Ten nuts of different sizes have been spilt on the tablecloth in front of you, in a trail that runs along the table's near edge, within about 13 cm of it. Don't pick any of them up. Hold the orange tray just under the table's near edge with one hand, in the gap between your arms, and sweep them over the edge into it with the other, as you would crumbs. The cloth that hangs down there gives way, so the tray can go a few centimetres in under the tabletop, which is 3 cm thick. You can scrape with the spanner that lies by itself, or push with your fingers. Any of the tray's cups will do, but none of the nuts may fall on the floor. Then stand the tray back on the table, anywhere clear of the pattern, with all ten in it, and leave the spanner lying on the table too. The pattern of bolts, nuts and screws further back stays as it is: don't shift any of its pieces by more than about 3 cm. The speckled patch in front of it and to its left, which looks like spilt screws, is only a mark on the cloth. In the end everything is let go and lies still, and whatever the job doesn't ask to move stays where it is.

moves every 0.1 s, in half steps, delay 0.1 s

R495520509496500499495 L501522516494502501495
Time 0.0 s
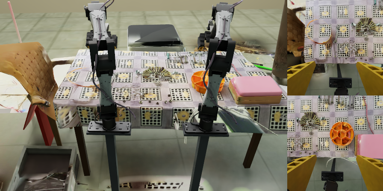C534 R587632545498589545600503499094 L449631548500589546600501499094

R491538518489498498495 L502544532490504502495
R488554526485498497492 L502562546486506500492
R489560530485500495494 L504566548484506503494
R491560528485502495492 L504562548486506502492
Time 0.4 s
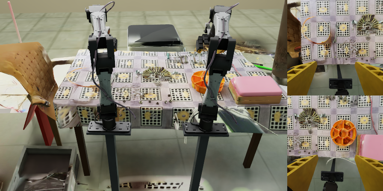C534 R585639548498592539600502502084 L450640553502592539600499496084

R490558526485504495495 L502560546487506504494
R490558526485504495492 L502560546487506504492
R490558526485502495494 L502562546485508505494
R490558526484502493492 L502564548485508505492
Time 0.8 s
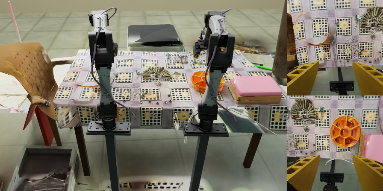C534 R582649553499595531600500503074 L450650561502595530600500494074

R491558528486502492495 L503564550487508504494
R491558528486502492493 L503560552489510504492
R490560526485504495494 L503556550489510504494
R490560526485502495492 L504552554491510504492
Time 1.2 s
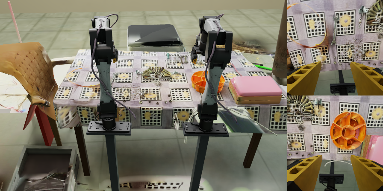C534 R580658557502597523600497504064 L451663567503598519600499491063

R490560526485502495494 L503546562493512505494
R488560526484502493492 L502540567495512505492
R489558528486502492495 L502540567495512505494
R489556530486502492493 L502542567495512505492
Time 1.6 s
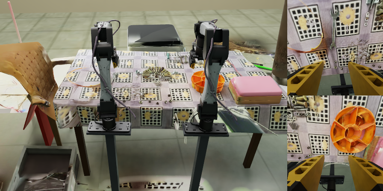C534 R578669561504599513600495505054 L451674574503600509599498488053

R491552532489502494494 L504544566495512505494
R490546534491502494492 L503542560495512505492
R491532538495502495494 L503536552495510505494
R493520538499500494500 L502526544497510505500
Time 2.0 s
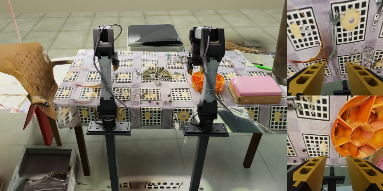C534 R576680563507600502600493506043 L452684583503600503599498484042

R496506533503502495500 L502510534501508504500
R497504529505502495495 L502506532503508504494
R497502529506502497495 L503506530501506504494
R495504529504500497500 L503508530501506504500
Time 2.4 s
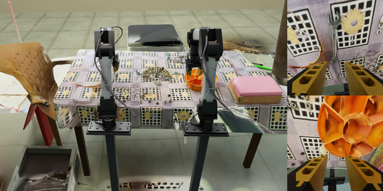C534 R576683565508600499599492507038 L452687586502600501599498483037

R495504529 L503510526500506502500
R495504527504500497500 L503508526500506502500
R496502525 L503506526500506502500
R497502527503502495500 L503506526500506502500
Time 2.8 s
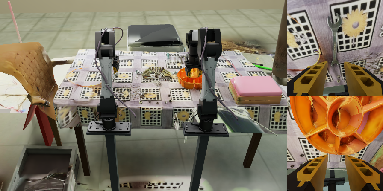C534 R575685566508600497599492507038 L452690588502600498598498483037

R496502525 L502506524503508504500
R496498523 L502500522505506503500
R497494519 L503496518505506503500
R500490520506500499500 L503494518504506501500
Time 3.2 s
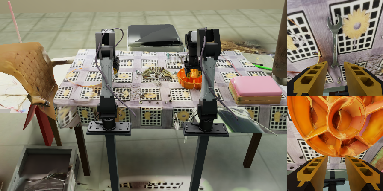C534 R575687567509600497599491507038 L452691589502600496598498482037

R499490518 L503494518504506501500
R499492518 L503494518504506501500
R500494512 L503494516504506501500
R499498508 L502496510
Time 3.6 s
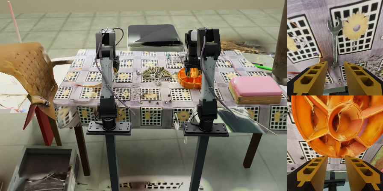C534 R575686569509600498599491507038 L452691590501600498598498481037

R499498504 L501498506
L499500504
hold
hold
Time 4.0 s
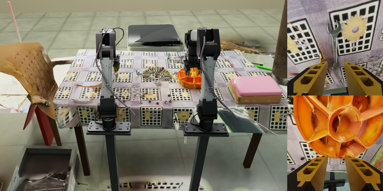C534 R574685570510600499599491507038 L452691591501600499598499479037

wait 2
R496502499500486500500
R491504497500472500500
R487506494500458500500
R488506488498450498500 L500500498
R488508480496446499500
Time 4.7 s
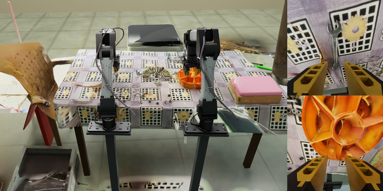C534 R573686571509600502597490521038 L452691591501600499598499479037

R488504478496444499500
R488500478498444500500 L499500496
R488496480500444500500 L499500494
R488492480500444500500 L499500494
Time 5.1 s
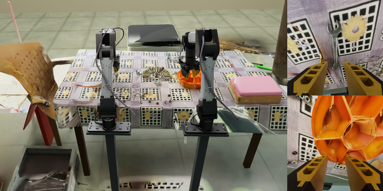C534 R571689570509600502589491545038 L452691591501600499598499479037

R486490478500442502500 L499502494
R486492478500442502500 L499502492
R484492478500442502500 L499502492
R484492478500444502500 L499500494
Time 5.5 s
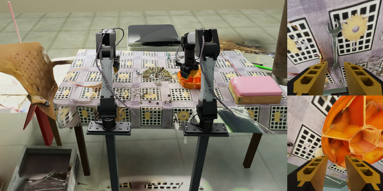C534 R569689570509599505574490566038 L452692590501600497598498479037

R484494478500444502500 L498494498
R488496480501458504500 L498496500
R491498481501472504500 L498496502
R493516481499484504500 L498514502
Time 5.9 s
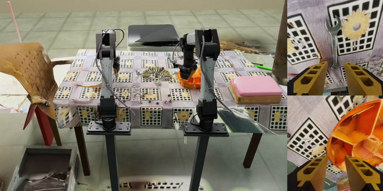C534 R568690569509599506559490580038 L452693589501600496598498479037

R493530481499490504500 L499528504
R494532479499492504500 L500528500
R494534479497494505500 L500522500
R495542470493494505500 L500520500
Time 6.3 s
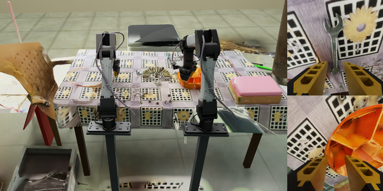C534 R567692571508599511557486581038 L452698590501600497598498479037

R494542467489496504500 L498520500
R493542463487496504500 L500516500
R495546462487496504500 L500516500
R495552462487496504500 L500518500
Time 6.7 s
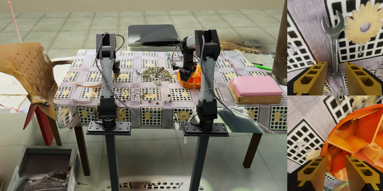C534 R568693572509599514557484581038 L452701590501600498598499479037

R495558458485496505500 L500520500
R494560456481496505500 L500516500
R494562452479496506500 L500516500
R492562453479496506500 L500514498
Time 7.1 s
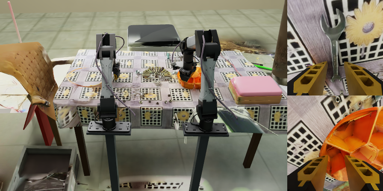C534 R568693573509598516557482580037 L452703590501600498598499479037

R492562453479496506500 L500512498
R493562450479496506500 L500510498
R491562451479496506500 L500508500
R491562451477496506500 L500508500
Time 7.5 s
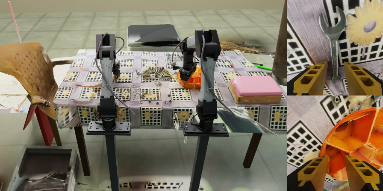C534 R568693573509598517557481580037 L452703589501600498598499479037

R491562449477496506500 L500508500
R491562451477496506500 L500508500
R491562449477496506500 L500508500
R491562449477496506500 L500508498
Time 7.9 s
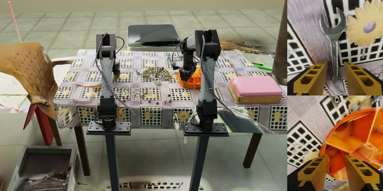C534 R568693573509598517557481580037 L452703590501600499598499479037

R491562449477496506500 L500508498
R491562451477496506500 L500508498
R491562449477496506500 L500506498
R491562449477496506500 L500506498
R491562449477496506500 L500506500
R491562449477496506500 L500504500
R491562449477496506500
R491562449477496506500 L500504500
R491562449477494506500
R491562449477496506500 L500504500
R491562449477496506500
R491562449477496506500
R491562451477496506500
R491562451477496506500
R491562449477496506500
R500500500500500500500 L500500500
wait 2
R497504496
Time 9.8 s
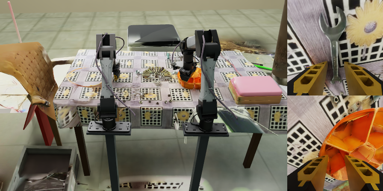C534 R568693573510598517557481580037 L452704590501600498598499479037

R495504497
R497482496
R498460498
R494452491496500503500
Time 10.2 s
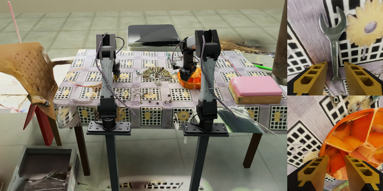C534 R568692573510598515557482580037 L452704590501600498598499479037

R489452484495498505500
R486468478493498507500
R485476482495500509500
R485480486497500509500
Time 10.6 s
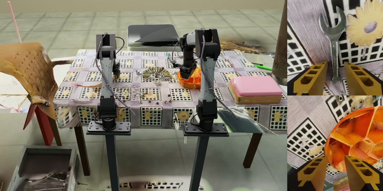C534 R567689570509599509556487581037 L452704590501600498598499479037

R485482484497500509500
R485484484497500509500
R485484486497500509500
R490484492499500506500
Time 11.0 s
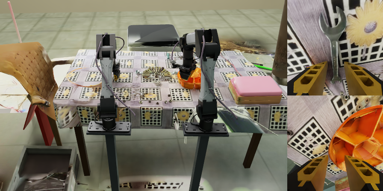C534 R566689568508600506557491582037 L452704590501600498598499479037

R491482495503500506500
R492482499503500506500
R491484497503500506500
R494484499503500506500
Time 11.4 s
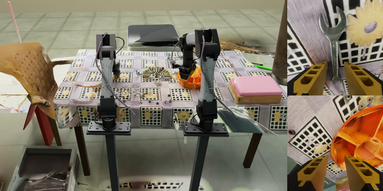C534 R566689567507600505557492582037 L452704590501600498598499479037

R494484499
R496484499
R498484500
R498488502
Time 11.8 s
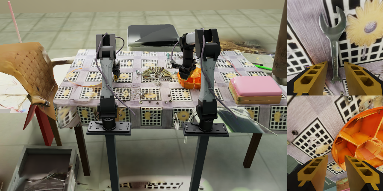C534 R565687567505600506557492582037 L452704590501600498598499479037

R500496502
hold
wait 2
R499526496
R499544496
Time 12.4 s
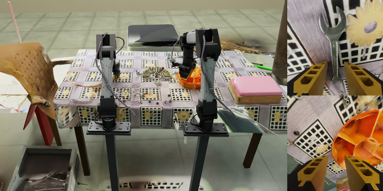C534 R565686568505600507557491582037 L452704590501600498598499479037

R498554488
R500560478492500499500
R500560480491500497500
R500558480491500497500
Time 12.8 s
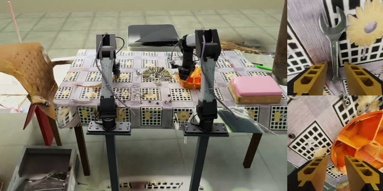C534 R565691568504599510557489581037 L452704590501600498598499479037

R500554480491500497500
R502554479489500498500
R502554479489500498500
R502556479487500498500
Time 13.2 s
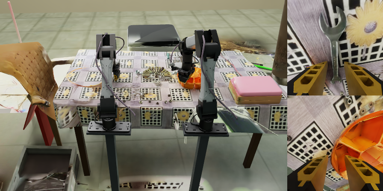C534 R564694569504599512557488581037 L452704590501600498598499479037

R504556477487500498500
R504556477487500498500
R504554477487500498500
R504550477485500497500
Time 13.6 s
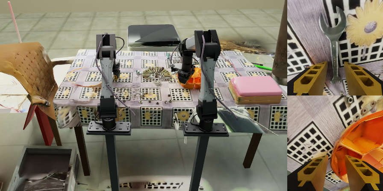C534 R564696568504599512557488581037 L452704590501600498598499479037

R504546477485500497500
R504544479487500498500
R504540479487500498500
R502540479487500498500
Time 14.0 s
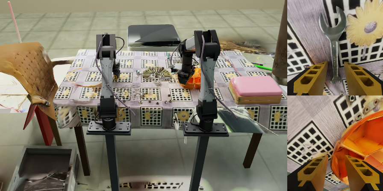C534 R564697568504599511557489581037 L452704590501600498598499479037

R503534481489500498500
R502520489
R502508498
hold
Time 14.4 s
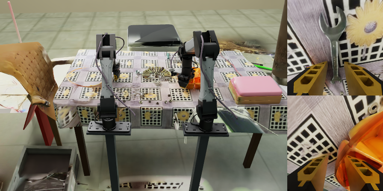C534 R564701566505600506557492582037 L452704590501600498598499479037

hold
hold
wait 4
R500500500500500500462 L500500500500500500464
R500500500500500500462 L500500500500500500464
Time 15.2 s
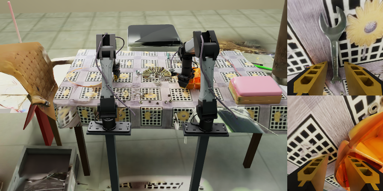C534 R564701566505600506557492582013 L451704590500600498598500479012

R500500500500500500487 L502500500502500498488
R499502494 L504500499502500498489
R499502494 L504500499502500498489
R499502494 L504500499
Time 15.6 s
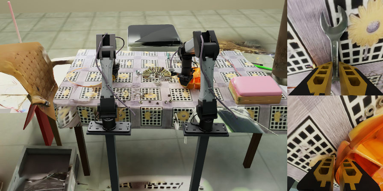C534 R565701567506600508557490582005 L451704590500600498598500479012

R499502494
R499500496
R499482496 L504482497
R497466496 L504464497
R496436503 L504446499
R495410509 L503428504
R495422519511500502496 L500432514508500501490
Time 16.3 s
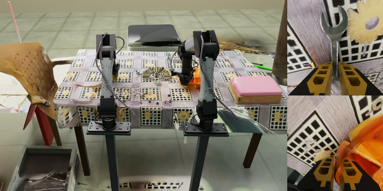C534 R565698562506600498557498582005 L452702587501600493598497479012

R496436533520498500496 L496442525513500502490
R499444541524498500496 L495452519511500502490
R501444540522498500496 L497456517511500502490
R503444540522498500496 L497458517511500502490
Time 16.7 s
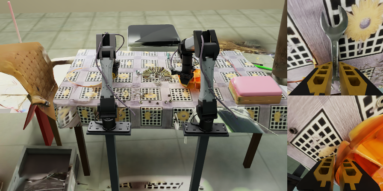C534 R564697561505600496557500582005 L452700588502600494598497479012

R501444540524498498496 L497458515511500502490
R502452532520498498496 L497462515509500503490
R503470520512498498496 L497468509509500503490
R506490509 L497474509507500503490
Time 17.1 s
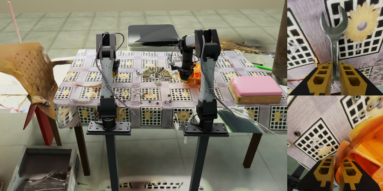C534 R563690566503600506557494582005 L452698590502600496598498479012

R504502501 L496480503
R504504499 L497480505507500503490
R504504499 L497482505
R504504499 L498486500
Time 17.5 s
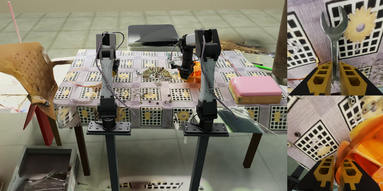C534 R564689566504600506557493582005 L452696590501600498598498479012

R502504500 L498496498
L499506496
L499510496
L499510496
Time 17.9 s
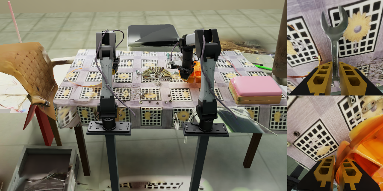C534 R564689566504600506557493582005 L452694590501600499598499479012

L499510496
L499510496
L501510496
L501510496
L501508496
L499506496
L500504498
hold
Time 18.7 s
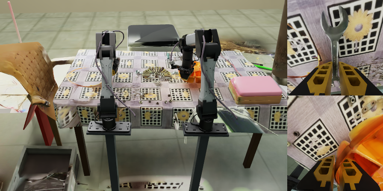C534 R564689566504600506557493582005 L452695590501600499598499479012

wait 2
R485502474500496500496 L492502475498494500490
R471500450500490500496 L485504448498490500490
R460500426500486500496 L479494429500486500490
R453488419502484500496 L471478430504480499490
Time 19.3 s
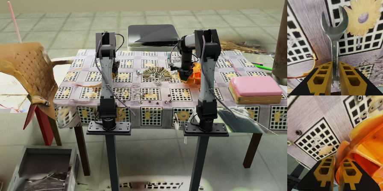C534 R561691560505600503553495585005 L451699582501600495598498481012

R456484423506486501496 L468472433506478501490
R458488422506488501496 L472480432504478501490
R459492420504490501496 L473488430502480500490
R459494420502490500496 L473492430502480500490
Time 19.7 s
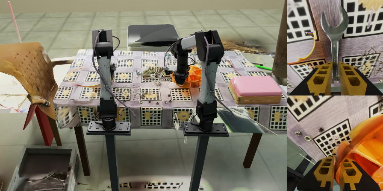C534 R553689548504600505543493590005 L447696570501600497600499491012

R461496420502490500496 L471492430502480500490
R463496419502490500496 L473490430502480500490
R467498416502492500496 L475490429502480500490
R467498415502492500496 L475492429504480501490
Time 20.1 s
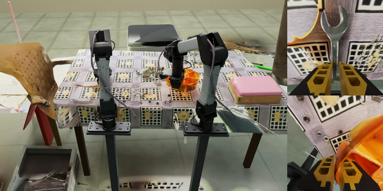C534 R545688536503600507534492594005 L443696557501600497600499501012

R469500414502492500496 L476496433504480501490
R471500414500492500496 L476502435502480500490
R474502413500494498496 L482520454500486500490
R474502413500494498496 L487536474500490500490
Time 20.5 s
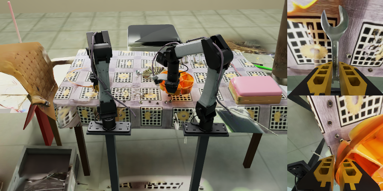C534 R537686524502600509525491597005 L439697546501600499599499510012

R477504415500494498496 L494528489
R481504414500496498496 L496514491
R483506416500496498496 L497506496
R485506415500496498496 L497504496
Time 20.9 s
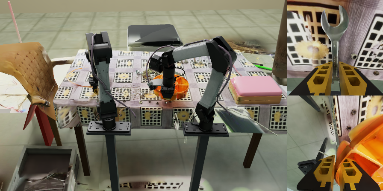C534 R530686510501600509515491598005 L439700545501600499599499511012

R487506417502496498496 L497504496
R489506417502496498496 L497504496
R491508416502498498496 L498504498
R496508418502498498496
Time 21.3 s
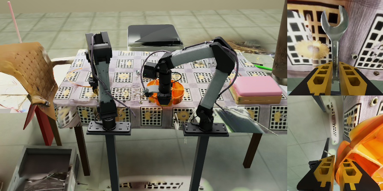C534 R524685496500600509506491599005 L439700545501600499599499512012

R498508419502498498496
R500508421502498498496
R498510421502498498496
R499510423501498496496
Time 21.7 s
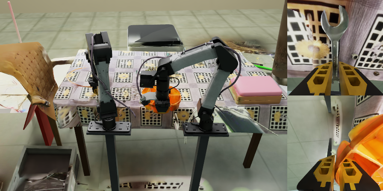C534 R521685481499600509497491600005 L439700545501600499599499512012

R495522428501498496496
R490532433502500498496
R491550447502502500496
R493566461502504500496
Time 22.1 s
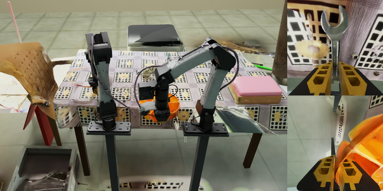C534 R518689469499600509491491599005 L439700545501600499599499512012

R511584482503504495496
R526596495505506491496
R529596505505504491496
R530596507505504491496
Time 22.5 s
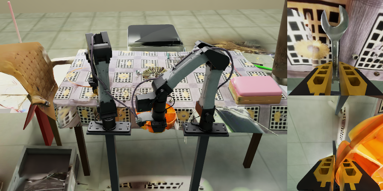C534 R516703466497600508492492599005 L439700544501600498599499512012

R530594507505502491496
R532594507505502491496
R535592512505502491496
R539590515505502491496
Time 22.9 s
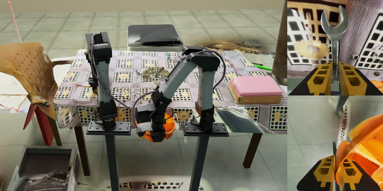C534 R516717466497600508492492599005 L439700544501600498599499512012

R550572532505502491496
R561556548505502491496
R554532543505502491496
R552520542505498491496
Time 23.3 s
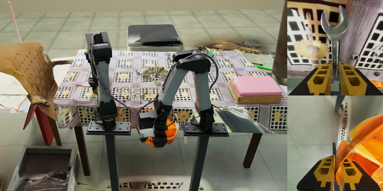C534 R520726470498600508494491599005 L439700544501600498599499512012

R550512540503496493496
R550508542503498493496
R540504530
R527498524
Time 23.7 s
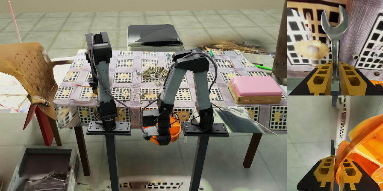C534 R525728475502600509494491599005 L439701544501600498599499512012

R524498522
R529498523
R528500521
R528500519
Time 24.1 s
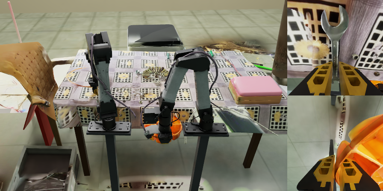C534 R527728478501600509493491599005 L439701544501600498599499512012

R528500519
R528498519
R525500514
R520500509
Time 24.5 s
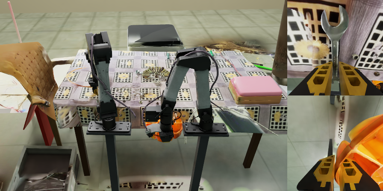C534 R528728480501600509493492599005 L439701544501600498599499512012

R517500505
R519500505
R519500505
R519500505
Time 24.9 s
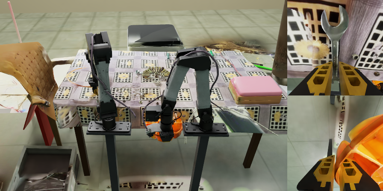C534 R529728480501600509492492599005 L439701544501600498599499512012

R513500506
R507500503
hold
hold
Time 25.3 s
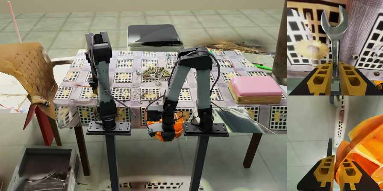C534 R531728481501600509492491599005 L439701544501600498599499512012

hold
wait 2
L500508500
L502518500
L506520497
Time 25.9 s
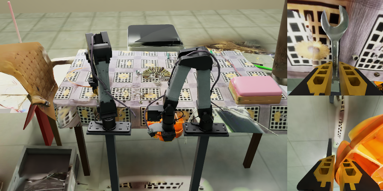C534 R531728481501600510492491599005 L438701546500600500599500512012

L512522490
L522516488
L529510491
L543508490
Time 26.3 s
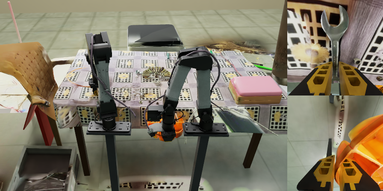C534 R531728481501600510492491599005 L439703545499600499599501513012

L555506490
L569506490
L581506486497498494490
L587504485499498492490
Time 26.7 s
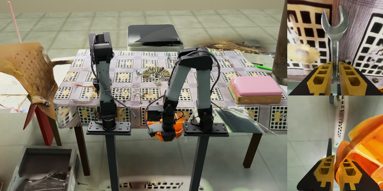C534 R531728481501600510492491599005 L446704546497600499599503511012

L589504484499496492490
L586504483499496492490
L586504483499494492490
L584502483499494492490
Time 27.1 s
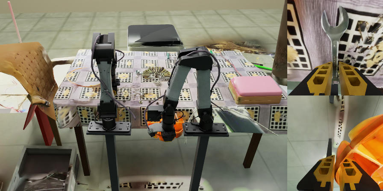C534 R531728481501600510492491599005 L457704546496600499599504510012

L584502483497494492490
L583502485497494492490
L579502486497494494490
L575502489497494496490
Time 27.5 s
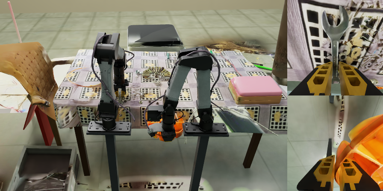C534 R531728481501600510492491599005 L470704545499600499599501510012

L576502491498494498490
L576500495500494498490
L579500498499494496490
L579500500499494496490
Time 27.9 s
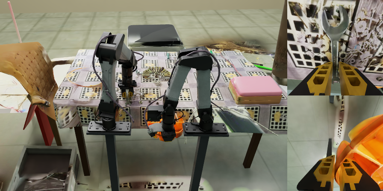C534 R531728481501600510492491599005 L480705543497600499599503510012

L582500504499494496490
L584500501499496496490
L583500499499496496490
L583500497499496494490
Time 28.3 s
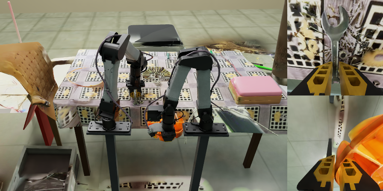C534 R531728481501600510492491599005 L492705544497600499599503510012

L581500498497496494490
L581500498497504496490
L583500497497512496490
L580500494497526496490
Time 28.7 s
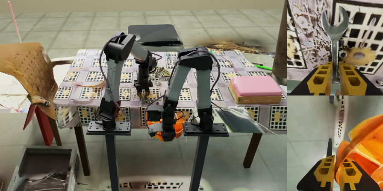C534 R531728481501600510492491599005 L503705544497600500600503508012

L576500495497538496490
L568500494497546496490
L564500495497554496490
L558500494498558498490
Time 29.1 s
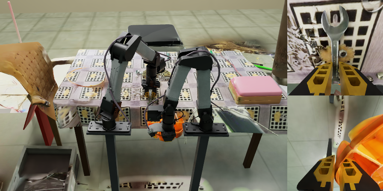C534 R531728481501600510492491599005 L512705545498600500599502490012

L556500494498560498490
L552500495498560498490
L548500496498562498490
L546500496498562498490
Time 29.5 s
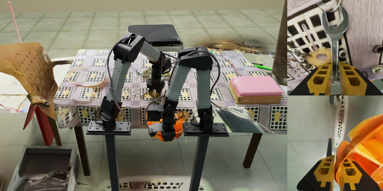C534 R531728481501600510492491599005 L519705545498600500593502464012

L544500496498564498490
L542500497498564498490
L540500495498564498490
L537500491498564498490
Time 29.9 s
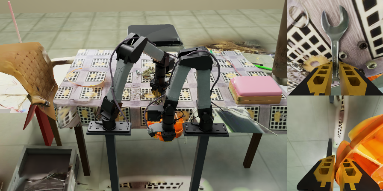C534 R531728481501600510492491599005 L524705545498600500580501440012

L535500490498566498490
L532500488498566498490
L532500488498566498490
L532502484498566500490
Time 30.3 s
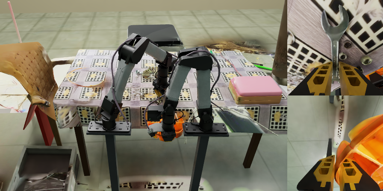C534 R531728481501600510492491599005 L527705544498600500560501420012

L529502483498566498490
L527502479498564498490
L524502477498564498490
L523502470498566498490
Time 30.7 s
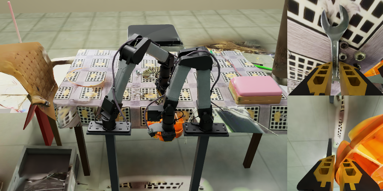C534 R531728481501600510492491599005 L529705543498600500535500406012

L520502464498566498490
L512502453498562498490
L504502444498556500490
L497502436496546501490
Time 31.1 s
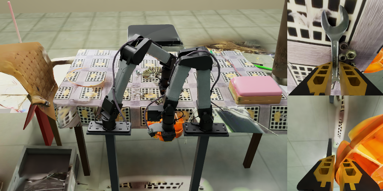C534 R531728481501600510492491599005 L531705539498600502509502400012

L494502430494536499490
L491502426492522499490
L491502424492512499490
L493502426492504499490
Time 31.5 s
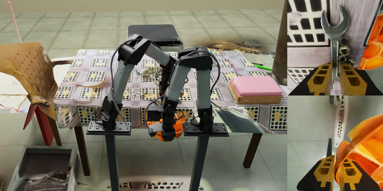C534 R531728481501600510492491599005 L530705532498600503496503400012

L491502426492498499490
L491502428492494499490
L490502431492492499490
L492502432492494499490
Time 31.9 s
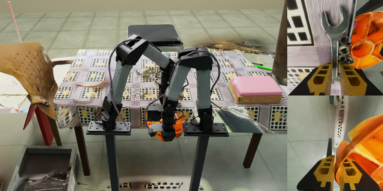C534 R531728481501600510492491599005 L530705525498600503497503400012

L493502436492496499490
L492494443492498501490
L493488446492500501490
L491466459494498499490
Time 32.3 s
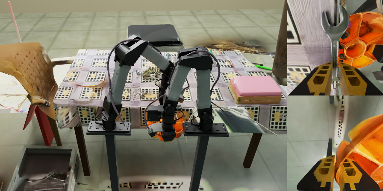C534 R531728481501600509493491599005 L530705520498600502499502400012

L490446469494496499490
L481432495497484494490
L480426522500472490490
L475422543504462487490
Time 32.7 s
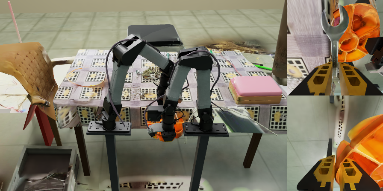C534 R531728481501600509493491599005 L524700517493600498505498400012

L471422554506456489490
L471424554506456489490
L471424554506454489490
L487440539508468488490
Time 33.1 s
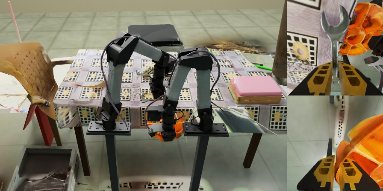C534 R531728481501600509493491599005 L516693525493600496529498404012

L504454522508484488490
L511464506506494489490
L513466504506498491490
L513466504506498491490
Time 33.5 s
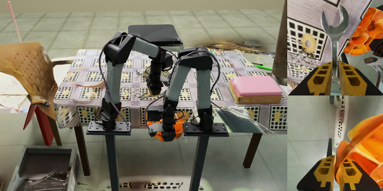C534 R531728481501600509493491599005 L514691528495600497535499406012

L513466504505498491490
L513472504505500491490
L510484500503500493490
L504496497
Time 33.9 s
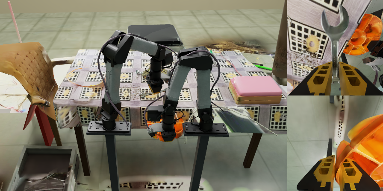C534 R531728481501600509493491599005 L516687528499600500536500407012

hold
hold
hold
R484500478 L475506510500492500490
R468500455 L454512524500484500490
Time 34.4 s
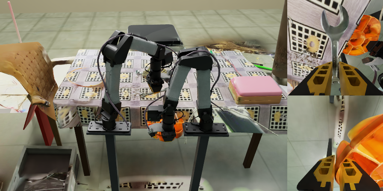C534 R531728481501600510492490599005 L516687528499600499537500407012

R450498438 L430520531498478502490
R443496433 L420530530497476505490
R453478443500508500496 L419534526495478505490
R463460452500508500496 L421534524497480505490
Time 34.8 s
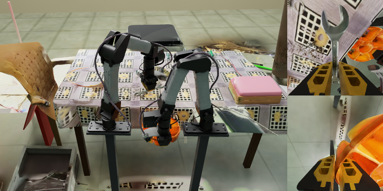C534 R523726470500599510489490599005 L505688536500600500552500414012

R474440470498508500496 L423532524496480503490
R474422482497506507496 L423532524496482503490
R471412487498506511496 L423532524496482503490
R472412489497504509496 L423532522496482503490
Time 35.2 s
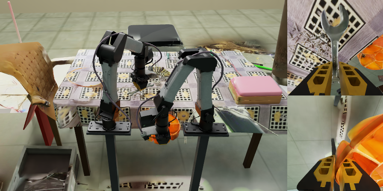C534 R523716468503599511491489599005 L493690542501600501564500423012

R476412490497502507496 L422534520494482503490
R478412490497502507496 L424536520492482503490
R478410492497502509496 L426540517492482503490
R477410494497502509496 L428546517491484504490
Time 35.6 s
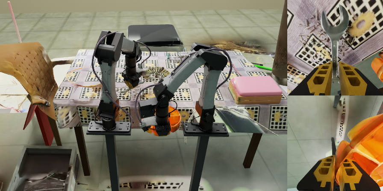C534 R522702468504599511492489599005 L482691549501600504575501434012

R483414507497504509496 L433556512489484504490
R487420521497508509496 L437560509487486504490
R497438543497514509496 L458566501489494504490
R504454558497518507496 L474572492489500504490
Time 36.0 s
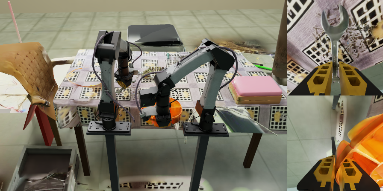C534 R523691471503599511498489599005 L472695554501600504582501443012

R510470567499518504496 L487570482486504502490
R515482571498518502496 L487566472484504503490
R519488572498516502496 L489552472486504502519
R529494572498516498496 L491542473486504502519
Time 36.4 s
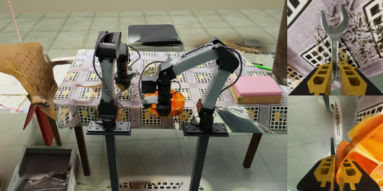C534 R524687484501599510514490599005 L472700555501600504582502443015

R537500571497514496496 L491538473486504502514
R542504568497514494496 L491538473486504502500
R546506565497512496496 L491512473486504502500
R546504563497512496496 L491486473486502502500
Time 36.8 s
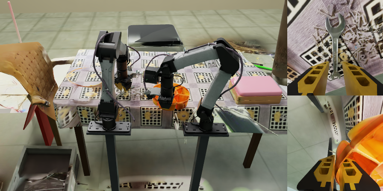C534 R530687497502599510528490596005 L472700555501600504582501442029

R547506561497512496496 L490458475492500501510
R547506561497512496496 L491434494506496497510
R549506558498512498496 L488416502517492495522
R549506560498512500496 L486412499521488492518
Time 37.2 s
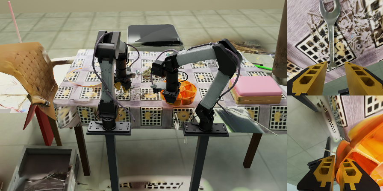C534 R538687508505599509540490591005 L470693549501600499583499444048

R551508558498512500496 L482418489519484491527
R551510556498512498496 L481422485519482491519
R550512554496512499496 L481424483519480491528
R550512554494512499496 L482424481518480489520
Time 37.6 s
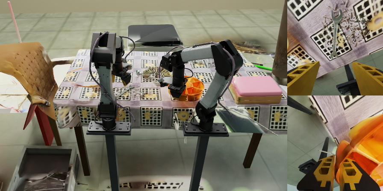C534 R548688519506599509552489585005 L467681546505599509587500450085

R549512556496512499496 L488448490513484492509
R541512560498510502496 L496472501507490495500
R530522556500508502496 L501490506504496497500
R521530549501504504496 L501494504
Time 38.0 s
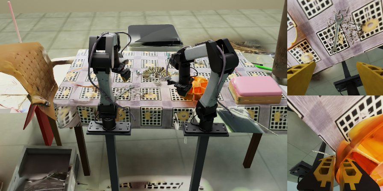C534 R557692527508599507561490579005 L465675544507599513589500455094

R508542531 L499494504
R502554512 L499494504
R501552494492496501496 L499494504
R502544487490498500496 L498496502
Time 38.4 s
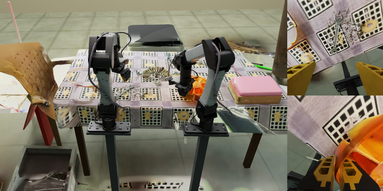C534 R558698532507599509561488578005 L465675544507599514590500456094

R499526492492498501528
R497516496494498501528
R499514492492498503518
R496514491492498503500
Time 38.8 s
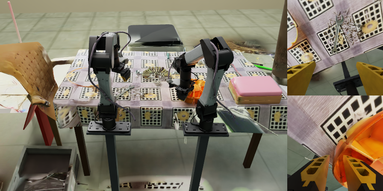C534 R558700532508599510561487578032 L465674544507599514590500456094

R496514491492498503500
R494514491492498503500
R496484491492498503500
R496452491494498503500
R503424504499502508506
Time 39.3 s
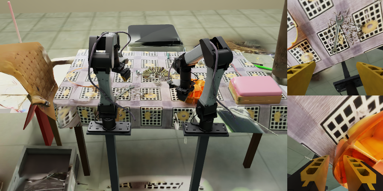C534 R560700528511599503560491579032 L465674544507599514590500456094

R503404528513506514506
R516406536518510519516
R530416531516512524514
R540422530515514526521
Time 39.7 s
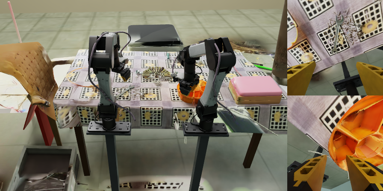C534 R565688531506600506567491574051 L465674544507599514590500456094

R539424528515512528515
R534428529515510526521
R527434526514506524515
R518440523514504522507
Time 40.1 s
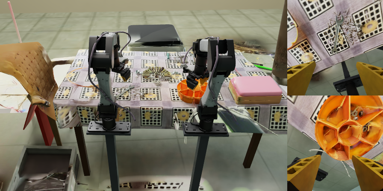C534 R575679534497600510575496566079 L465674544507599514590500456094

R505454517513500518500
R501458516513500516514
R502458514513500514514
R505456517512502512507
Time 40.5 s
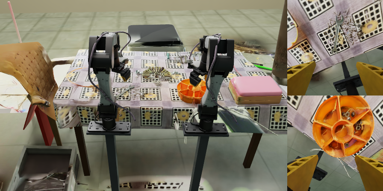C534 R578676535492599512578499563093 L465674544507599514590500456094

R503458516512502512500
R500462514512502510500
R500464514510502510500
R500462514510500510500
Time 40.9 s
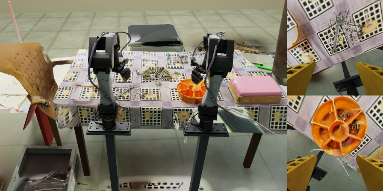C534 R580673536490599514579499561093 L465674544507599514590500456094

R502462514510500510500
R498470513510500508500
R494476511508498509500
R490478510507498507500
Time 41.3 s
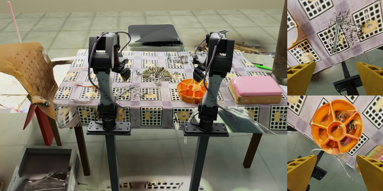C534 R582671537488598516580500560093 L465674544507599514590500456094

R490478512507498507500
R490478510507498505500
R490478510507498505500
R491482508505498505500
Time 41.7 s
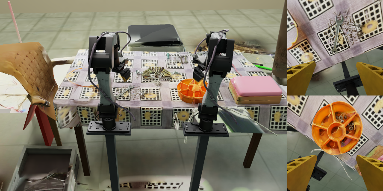C534 R581670537487598517580500560093 L465674544507599514590500456094

R493488505
R496494503
hold
hold
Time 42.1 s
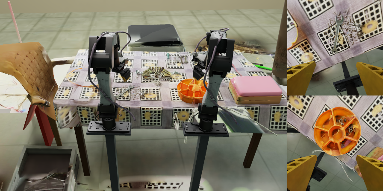C534 R581669538485597518579501561093 L465674544507599514590500456094

hold
hold
hold
hold
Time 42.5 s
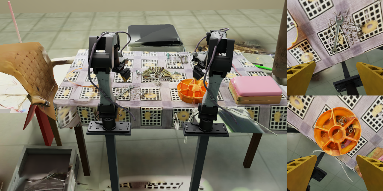C534 R581669538485597518579501561093 L465674544507599514590500456094

hold
hold
hold
hold
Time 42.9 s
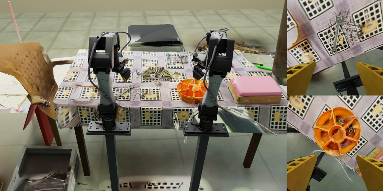C534 R581669538485597518579501561093 L465674544507599514590500456094

hold
hold
hold
hold
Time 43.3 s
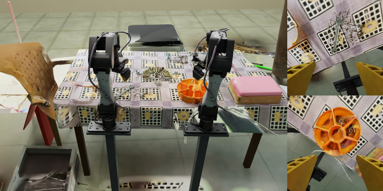C534 R581669538485597518579501561093 L465674544507599514590500456094

done
